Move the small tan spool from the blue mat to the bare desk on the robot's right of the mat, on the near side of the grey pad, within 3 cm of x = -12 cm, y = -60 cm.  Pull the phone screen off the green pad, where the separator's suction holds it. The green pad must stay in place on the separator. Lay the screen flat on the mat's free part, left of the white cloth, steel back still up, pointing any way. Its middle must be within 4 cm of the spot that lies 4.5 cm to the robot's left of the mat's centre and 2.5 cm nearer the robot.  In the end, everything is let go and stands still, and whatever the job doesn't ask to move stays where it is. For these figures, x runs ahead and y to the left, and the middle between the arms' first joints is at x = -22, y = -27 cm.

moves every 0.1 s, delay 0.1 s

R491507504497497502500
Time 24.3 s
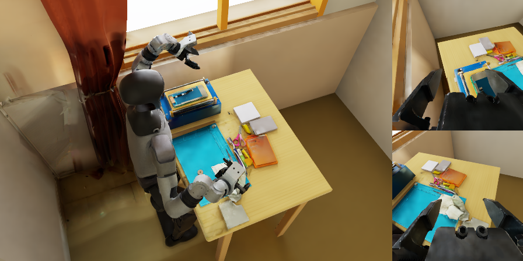C557 R542783387555558560571505430082e484778355 L505770518577564500504495400082e442761502

R483515508494495503500
R475521513492492504500
R471523515491490504500
R471523515490490504500
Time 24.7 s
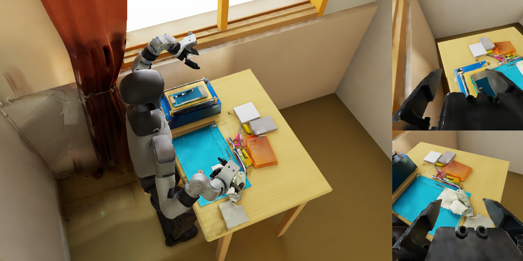C557 R535789390548565560575505435082e481779354 L505770518577564500504495400082e442761502

R471523516490490504500
R471524516490490504500
R470526515490490505500
R479517510493493503500e493494495
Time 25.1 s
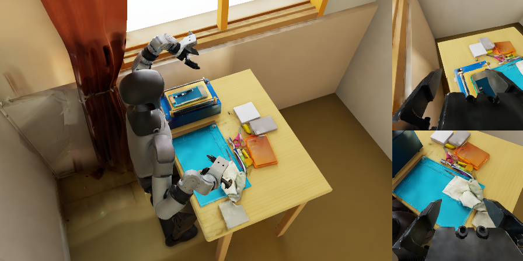C557 R525798395536574556583502444082e476778353 L505770518577564500504495400082e442761502

R479517510493493503500e494482488
R474520514492491505500
R470522518493490506500
R477515516496493505500
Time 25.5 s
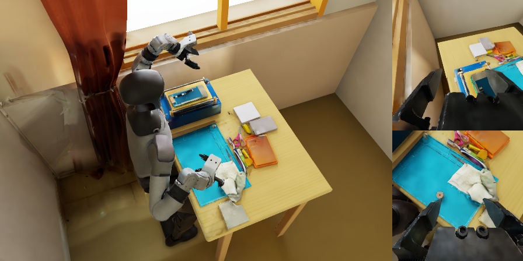C557 R517805397529582549587499451082e474773350 L505770518577564500504495400082e442761502

R479513513497494504500
R481512511497494503500e507484495
R481512511497494503500
R483510510498496503500
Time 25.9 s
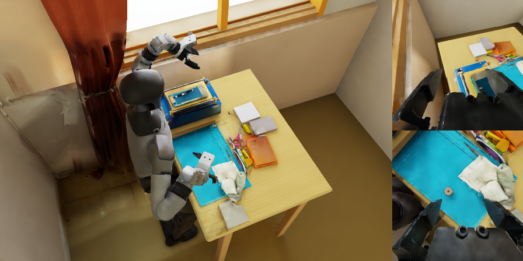C557 R511810401522586545590499457082e477767348 L505770518577564500504495400082e442761502

R486509508499497502500
R487507506500498502500
R490505506500498501500
R491504506
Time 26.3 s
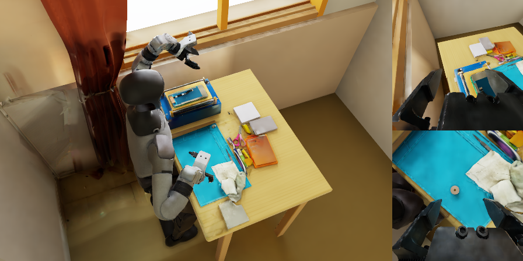C557 R507813402520588544591500459082e479765347 L505770518577564500504495400082e442761502

R490505506500498502500
R490505506
R492503504
R494502503
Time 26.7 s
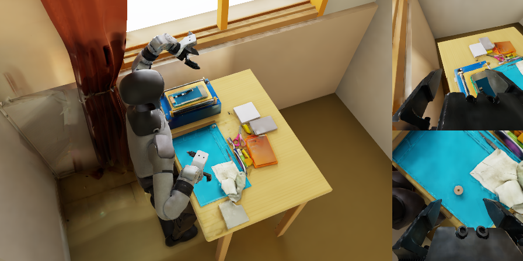C557 R505815404518588543592500460082e480764347 L505770518577564500504495400082e442761502

R496500502
R497499502
R498499502
R498499502
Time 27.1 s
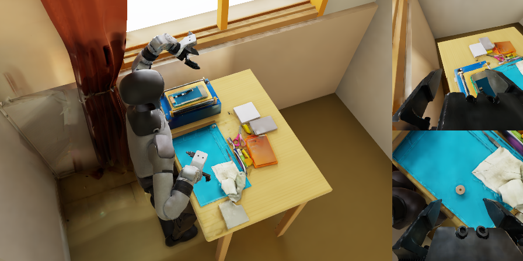C557 R504815404518588543592501460082e480764347 L505770518577564500504495400082e442761502

R498499502
R498499501
R498499501
R499499501
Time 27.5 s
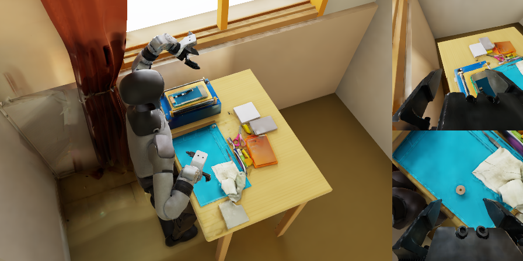C557 R504815404517588543592501460082e480764347 L505770518577564500504495400082e442761502

hold
hold
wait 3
R501509508500499500474
R503518514500499500474
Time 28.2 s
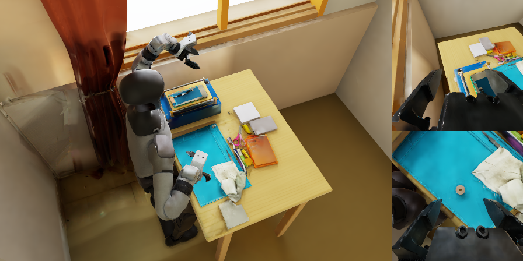C557 R504815405518588544592501461076e481765348 L505770518577564500504495400082e442761502

R503523511498500501479
R502525501496502503491
R502521498496503502500
R504519499497503502500
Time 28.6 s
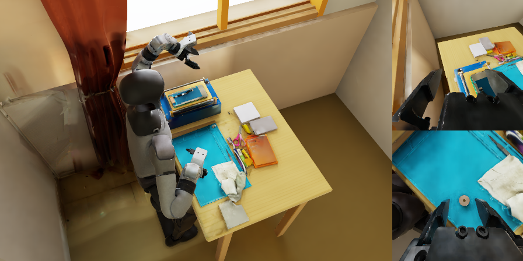C557 R505820410517587546593501464049e484771351 L505770518577564500504495400082e442761502

R504514498498503502485e505502503
R503510495497502501485e504498500
R502506495498502501492
R501505496499502502500
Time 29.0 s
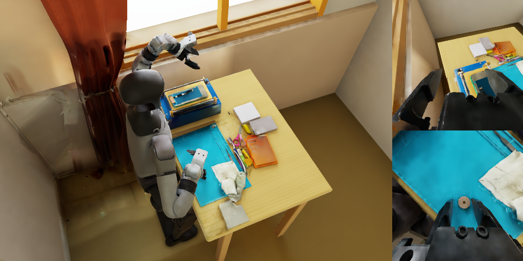C557 R505823411517588545593500464035e485772352 L505770518577564500504495400082e442761502

R502505496498502502500
R502505495498503501500
R501504496498502501466
R501503498499501501466
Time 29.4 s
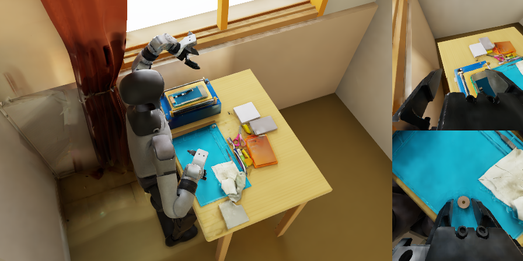C557 R506824410517588544593501462029e485772352 L505770518577564500504495400082e442761502

R501501500500500501478
R501501500500501500479
R501501500500501500479
R501496500
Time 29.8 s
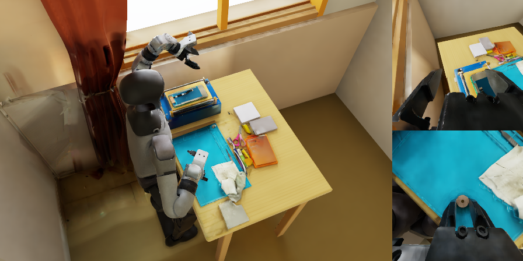C557 R506824410517588544593501462022e486772352 L505770518577564500504495400082e442761502

R501491500
R501481500
R500474500
R500481500
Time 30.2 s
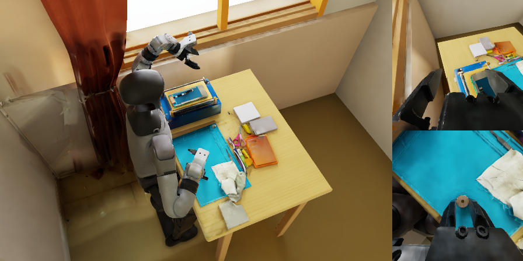C557 R506820410517588544592502461022e486772352 L505770518577564500504495400082e442761502

R499491500
R500498500
hold
hold
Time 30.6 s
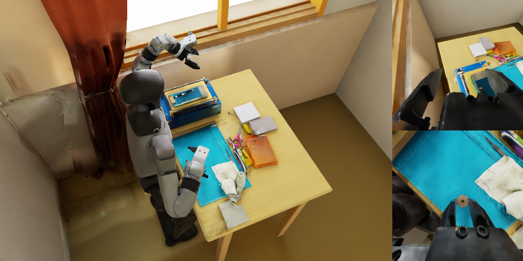C557 R506817410516588544592502462022e487770352 L505770518577564500504495400082e442761502

hold
hold
R503499490
R504500479
R510499469
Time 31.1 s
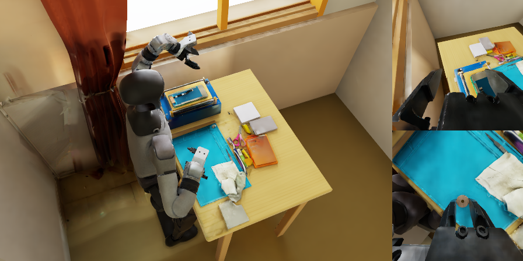C557 R505817407515589543592504461022e485768350 L505770518577564500504495400082e442761502

R516497467502499495490
R519496471502499494490
R520495470502498494490
R519496467501498495490
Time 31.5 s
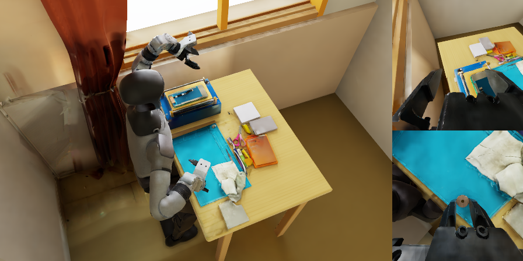C557 R506818395515589543592504460022e476756345 L505770518577564500504495400082e442761502

R517498462500499496490
R517498461500499496490
R514499459500499497490
R512499459
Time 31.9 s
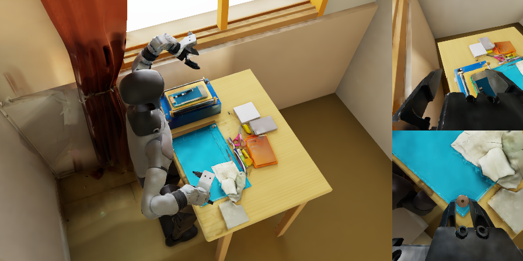C557 R511818382516588544592503460022e470752345 L505770518577564500504495400082e442761502

R511499458
R510500458
R508501460
R505501472
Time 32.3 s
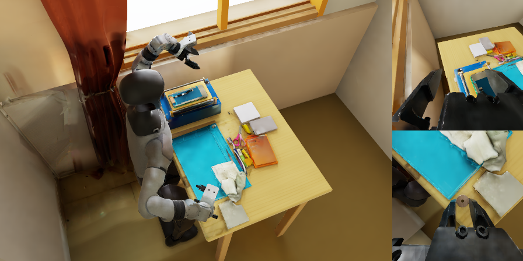C557 R514818369517588544592501461022e468752345 L505770518577564500504495400082e442761502

R503505477
R501508480
R501510479
R498508483
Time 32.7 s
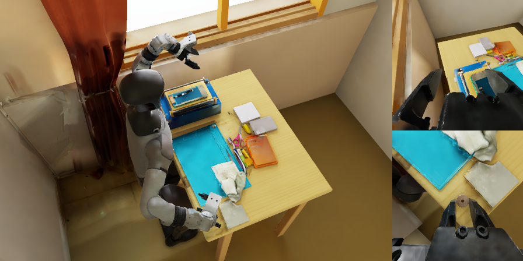C557 R517819362518588545592500462022e469754345 L505770518577564500504495400082e442761502

R497509489
R497509493
R497510495
R497510495
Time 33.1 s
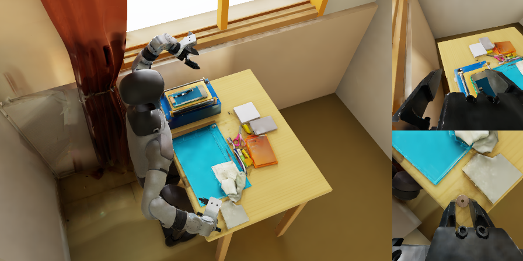C557 R517822360518588545592500462022e470757345 L505770518577564500504495400082e442761502

R497510495
R497509495
R497507496
R497504496
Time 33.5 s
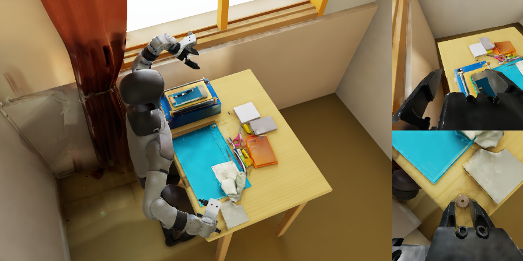C557 R517824360518587545593501462022e470759345 L505770518577564500504495400082e442761502

R496504495
R496504495
R496504495
R496504495
R496504495
R496504495
R496504495
R496504495
R496504495
R496504495
R496504495
R496504495
R496504495498502501525
R496504495498502501525
R496502496499501501519
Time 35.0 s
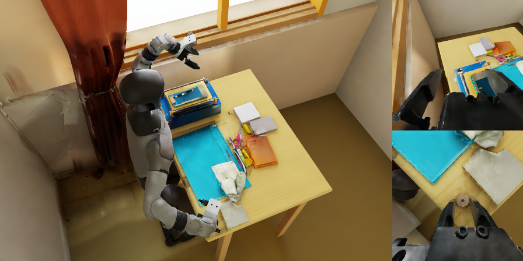C557 R517825359519588544592500462035e470759345 L505770518577564500504495400082e442761502

R496501497
R496501497
R498501498
R499501498
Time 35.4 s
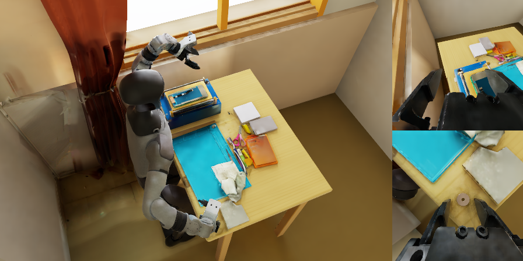C557 R517825359518588544592500462046e470759345 L505770518577564500504495400082e442761502

R499490498
R499479499
R503462502
R511449507502499496500
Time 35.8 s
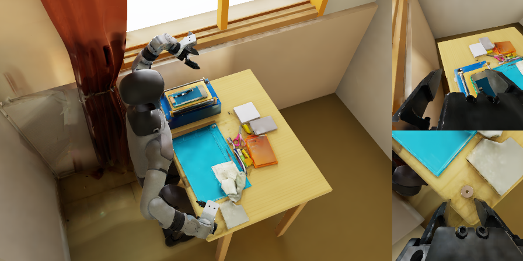C557 R513822357515590542592503460046e468755345 L505770518577564500504495400082e442761502

R512451507502499496500
R514456508503498495500
R512472507503498495500
R510485506502499496500
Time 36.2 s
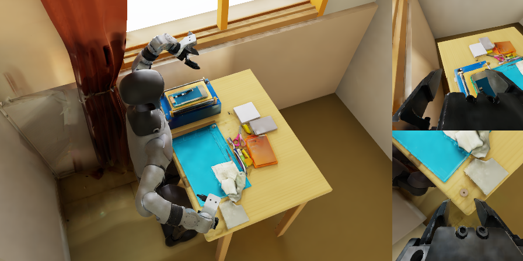C557 R514808357516589542592503460046e466746345 L505770518577564500504495400082e442761502

R507493505501499497500
R505496503
R505496503
R505497503
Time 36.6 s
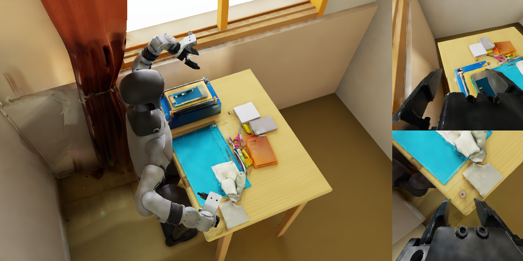C557 R515806358516589542592502461046e466745345 L505770518577564500504495400082e442761502

R504497503
R503498502
R502499501
hold
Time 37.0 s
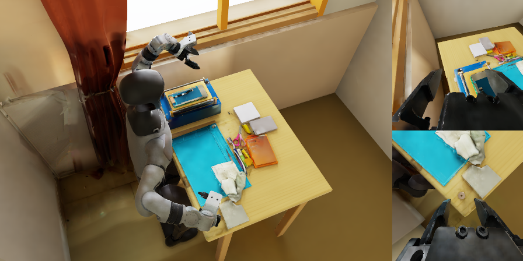C557 R516806358517588543592501461046e466745345 L505770518577564500504495400082e442761502

hold
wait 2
L500501499501503500500
L499501498503506500500
L498501496506512501500
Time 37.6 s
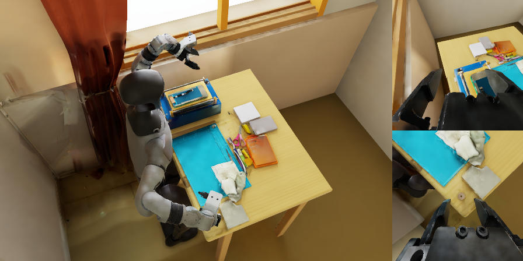C557 R516805358517588543592500462046e466746345 L505771517576564499502496400082e441761502

L498499495508515500500
L498499494510518500500
L499500493511520500500
L499498494512521499500
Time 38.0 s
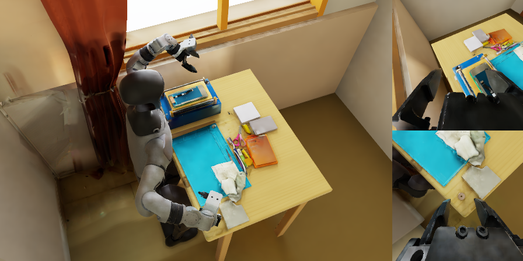C557 R516805358517588544592501462046e466746345 L503773515574567490483503401082e437759501

L498499494512522500500
L497500494511522500500
L497501494511522501500
L497502494511521501500
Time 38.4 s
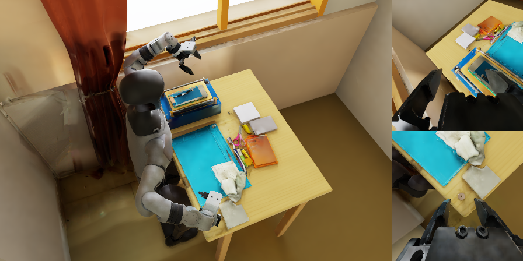C557 R516805358517588544592501462046e466746345 L503773512570569479458515411082e435758501

L496503494512521501500
L496502494512521501500
L496502494511521501500e500488500
L496502494511521501500e501485500
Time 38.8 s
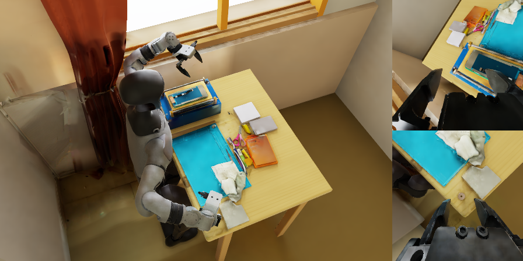C557 R516805358517588544592501462046e466746345 L501775509561573471436525427082e436757501

L496503492510522501500
L497503491509522500500
L497503492509522501500
L496505494510522502500e506491501
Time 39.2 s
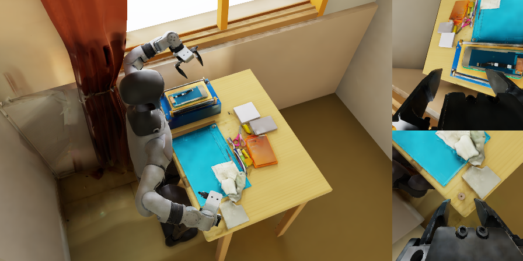C557 R516805358517588544592501462046e466746345 L500776506552578465419532450082e437753501

L495507494510521502500e506491501
L493509493509521503500
L495507491508521502500
L495506493510521502500
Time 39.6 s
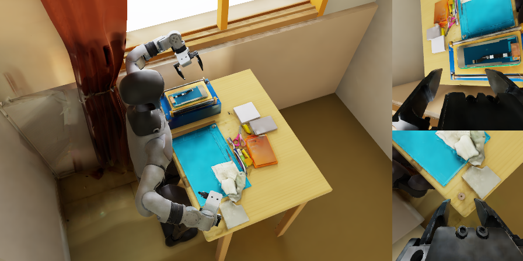C557 R516805358517588544592501462046e466746345 L499777503541583463409535478082e439751502

L495507495511521502500
L494507495511521502500
L494509494509521503500
L494509492508521503500
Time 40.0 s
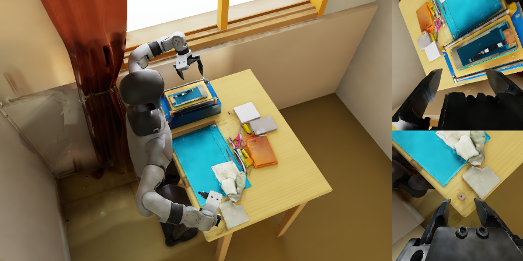C557 R516805358517588544592501462046e466746345 L498779501530589466406534508082e443750502

L494510492508521503500
L493511493508520504500
L493510493509521503500
L493510494510521503500
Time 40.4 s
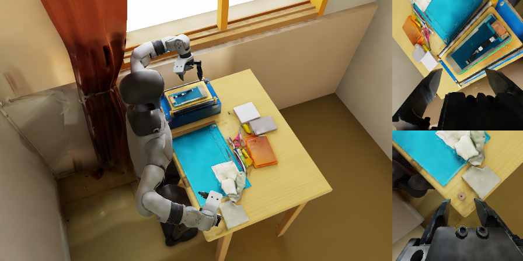C557 R516805358517588544592501462046e466746345 L496781499520593470411530536082e446747502

L493511493510521503500
L495509493510521503500
L496509492509522502500
L496509493509522502500
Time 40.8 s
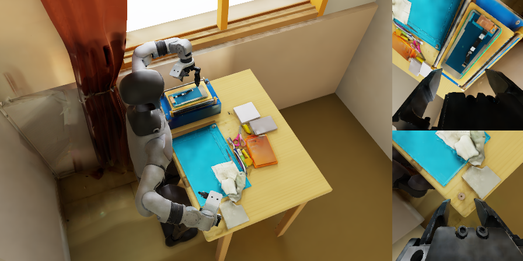C557 R516805358517588544592501462046e466746345 L494785497510597479423521560082e448746502

L496509493510522502500
L497506493510521501500
L498506493509520501500
L499504495507515501500
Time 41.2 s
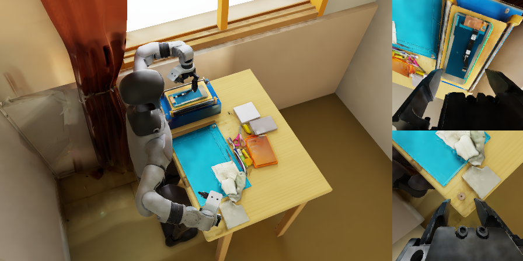C557 R516805358517588544592501462046e466746345 L492788494503599488441511580082e450745502

L500504495506514501500
L499504495507515501500
L499503496505512500500
L500502497504509500500e503492498
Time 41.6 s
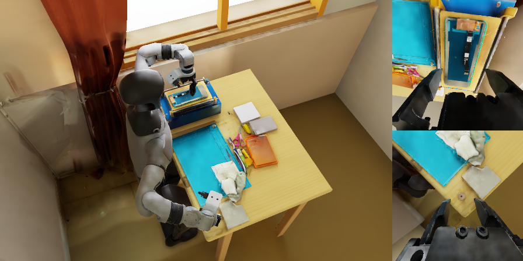C557 R516805358517588544592501462046e466746345 L492789493500600496455503589082e452745502

L501501497503508500500e504491498
L499502498503505501500
L497504499501502502500
hold
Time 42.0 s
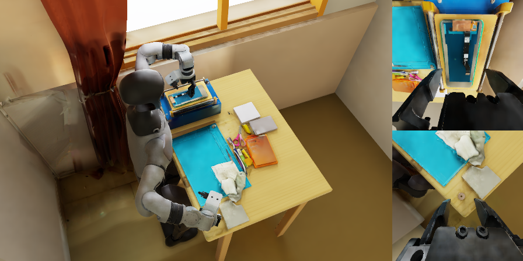C557 R516805358517588544592501462046e466746345 L491790492499600500463499593082e453743502

L502499499
L502499499
L502498499
L502499499
hold
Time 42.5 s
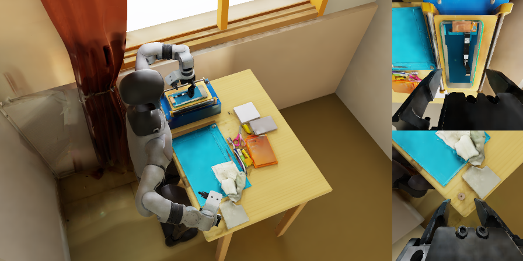C557 R516805358517588544592501462046e466746345 L491790492499600501464499593082e453743502

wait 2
L501505497
L502509495
L502511495501500500500
L501507497
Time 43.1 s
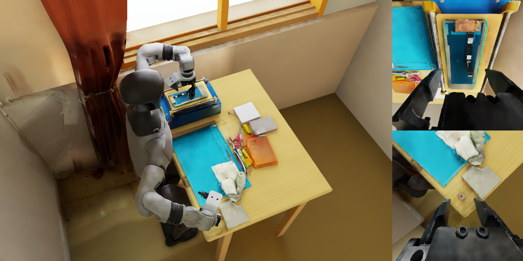C557 R516805358517588544592501462046e466746345 L492792491500600500463500593082e453743502

L500506498
L500506499e500495499
L500507500e501495499
L498509502
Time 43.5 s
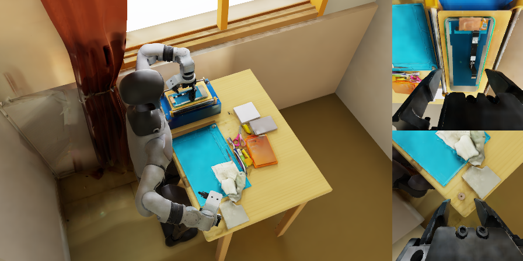C557 R516805358517588544592501462046e466746345 L493793490501600500464500593082e454743502

L496511501
L498509501
L499506500
L499503500
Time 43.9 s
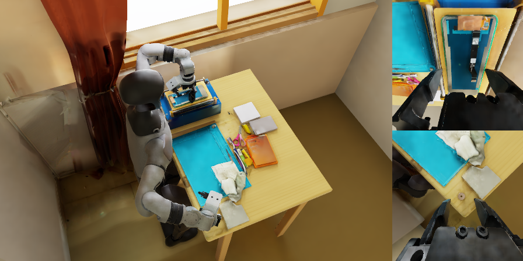C557 R516805358517588544592501462046e466746345 L492796490500600501463499593082e454743502

L499502500500499500460
L499502500500499500460
L500501497499500500460
L500501498499500500460
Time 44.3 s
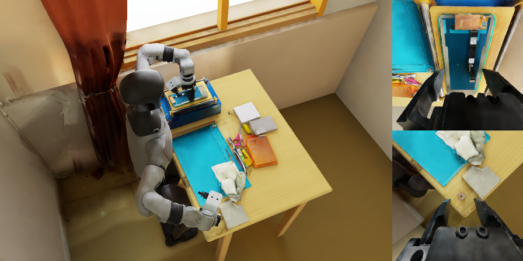C557 R516805358517588544592501462046e466746345 L492796491500600503463497593072e454743502

L500501498499500501460
L500501498
L500501498
L499501498
L499501498
L500501498
L500501498
L499501498
L499501498
L499501498
L500501498
L500501498
L499501498
L499501498
L500499498
L500497498
L499493498
L499490498
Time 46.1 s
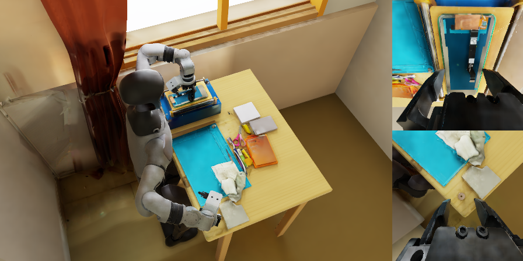C557 R516805358517588544592501462046e466746345 L492796491499600503463497593072e454743502

L500485497
L500483499
L499482503
L499481503
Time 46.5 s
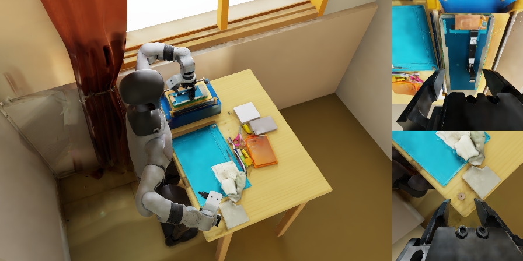C557 R516805358517588544592501462046e466746345 L492792489499600501463499593072e454742502

L499487503
L499493503e498492498
L499497504e498494498
L499499504
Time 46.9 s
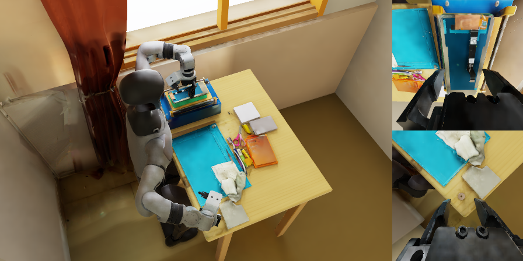C557 R516805358517588544592501462046e466746345 L492788489500600500464500593072e454740501

L498501505
L499499505
L500499504
L500499503
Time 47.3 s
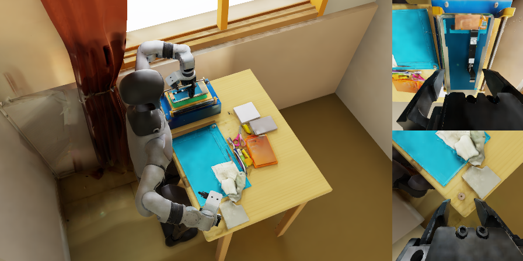C557 R516805358517588544592501462046e466746345 L492788490499600501463499593072e454739501

L501499501
hold
hold
hold
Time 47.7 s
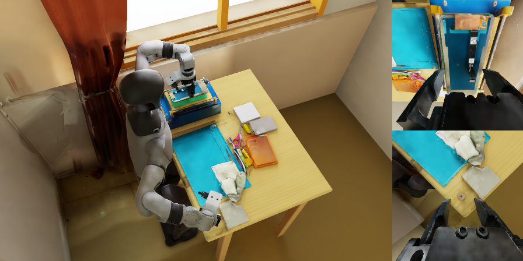C557 R516805358517588544592501462046e466746345 L492788490499600501463498593072e454739501

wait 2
L503500489
L505500478
L507500466
L508500460
L508500461
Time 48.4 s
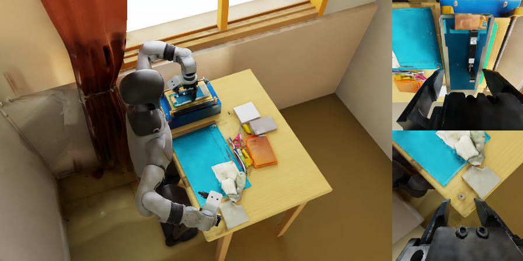C557 R516805358517588544592501462046e466746345 L494788483499600503464497593072e457738500

L508501461
L508501460e522488490
L509501459e525487487
L506508462498497501490
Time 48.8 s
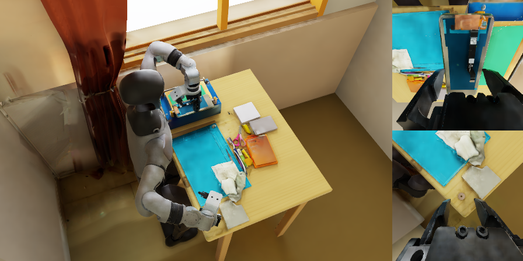C557 R516805358517588544592501462046e466746345 L498788469501600503465497594072e465736497

L506515462498497501490
L507515463498497500490
L507520466
L507524470
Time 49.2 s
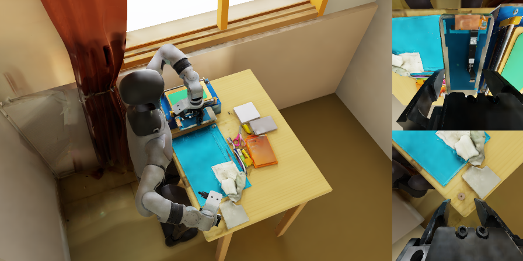C557 R516805358517588544592501462046e466746345 L501792455500600502465498594072e476735491

L508526472
L510527474
L511528474
L511528475
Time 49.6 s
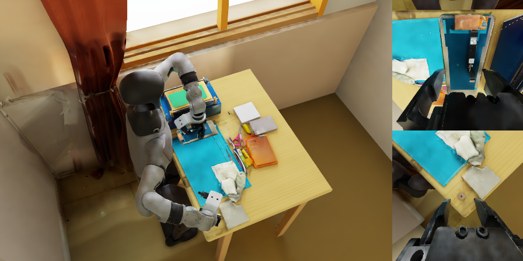C557 R516805358517588544592501462046e466746345 L502802444498600501465498593072e486739483

L511528476
L511527479
L510523483
L508520489
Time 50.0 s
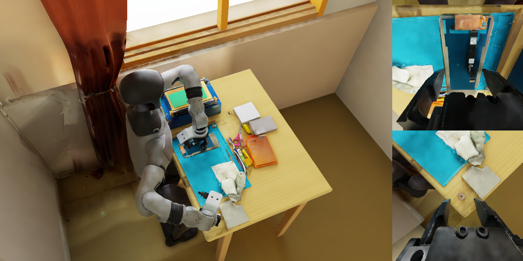C557 R516805358517588544592501462046e466746345 L505812434498600501464498593072e493746475

L506518494
L504516497
L503513498
L502511498
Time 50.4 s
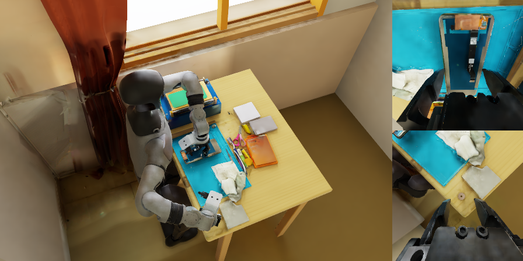C557 R516805358517588544592501462046e466746345 L506819432499600501463498593072e495751471

L501509499
L501509500
L501507500
L501507500
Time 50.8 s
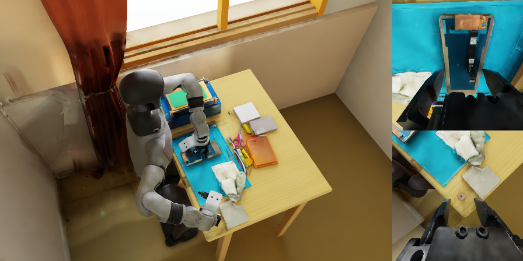C557 R516805358517588544592501462046e466746345 L506822432499600502462498593072e495753470

L501507499
L500506499
L500503499
hold
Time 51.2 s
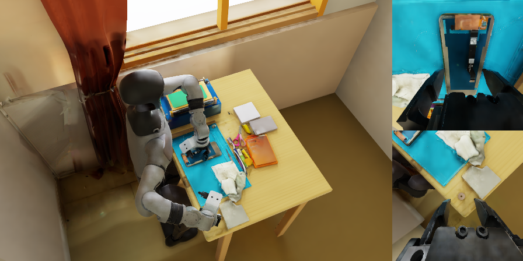C557 R516805358517588544592501462046e466746345 L507824432500600502462498592072e495755470

hold
hold
hold
hold
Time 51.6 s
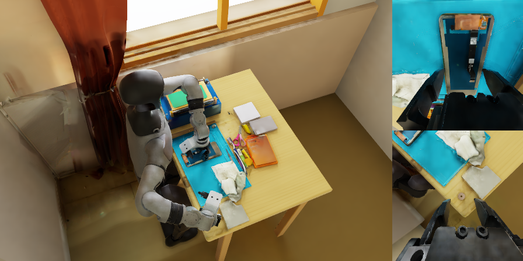C557 R516805358517588544592501462046e466746345 L507824432500600501462499593072e495755470

hold
hold
hold
hold
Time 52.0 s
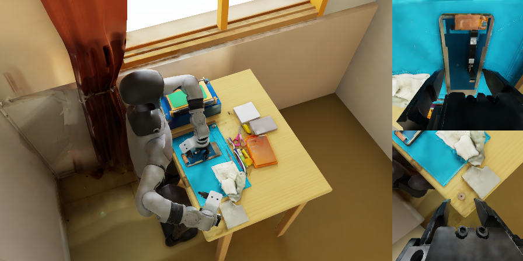C557 R516805358517588544592501462046e466746345 L507824432500600501462499593072e495755470

L500500500500500500514
L500500500500500500510
L500499500500500500508
hold
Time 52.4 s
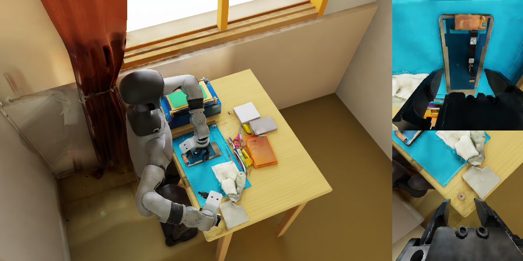C557 R516805358517588544592501462046e466746345 L507824432500600501462499593080e495755470

L500490500
L500481500
L499467501
L498460502
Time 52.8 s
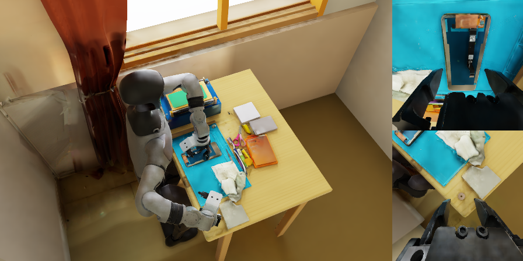C557 R516805358517588544592501462046e466746345 L508820432502600501463499593080e495752471

L498456504
L497457506
L496463505
L496470504
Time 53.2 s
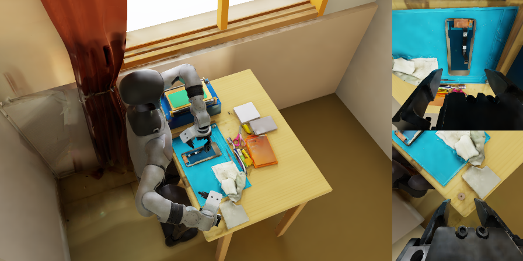C557 R516805358517588544592501462046e466746345 L508805434502600502462499593080e493743474

L497482501
L498492500
L498497499
L499498500
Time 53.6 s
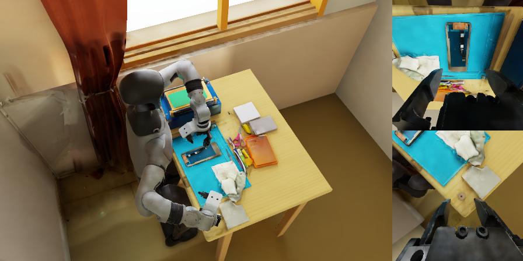C557 R516805358517588544592501462046e466746345 L507800435501600501463499593080e491740476

L500498500
L500498500
hold
hold
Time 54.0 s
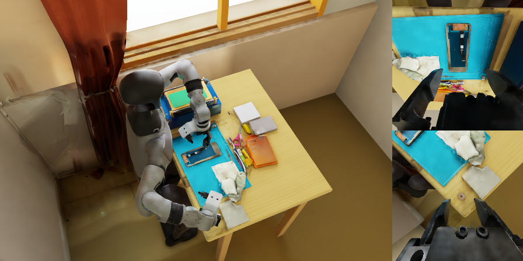C557 R516805358517588544592501462046e466746345 L507799435500600501463499593080e491740476

hold
hold
hold
hold
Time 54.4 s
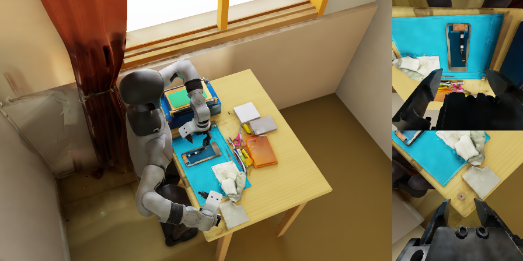C557 R516805358517588544592501462046e466746345 L507799435500600501463499593080e491739476

hold
hold
hold
hold
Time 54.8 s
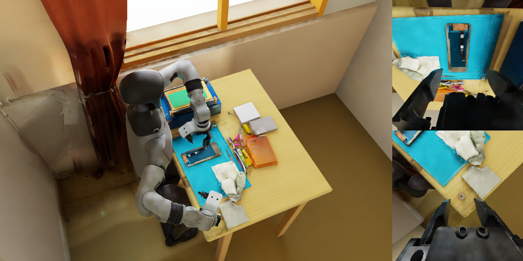C557 R516805358517588544592501462046e466746345 L507799435500600501463499593080e491739476

hold
hold
hold
hold
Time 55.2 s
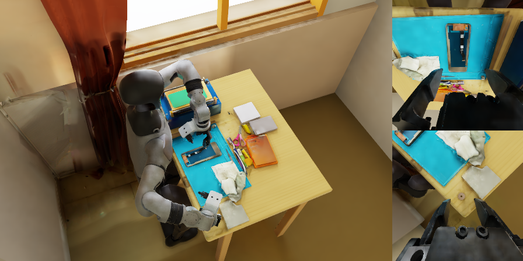C557 R516805358517588544592501462046e466746345 L507799435500600501463499593080e491739476

done
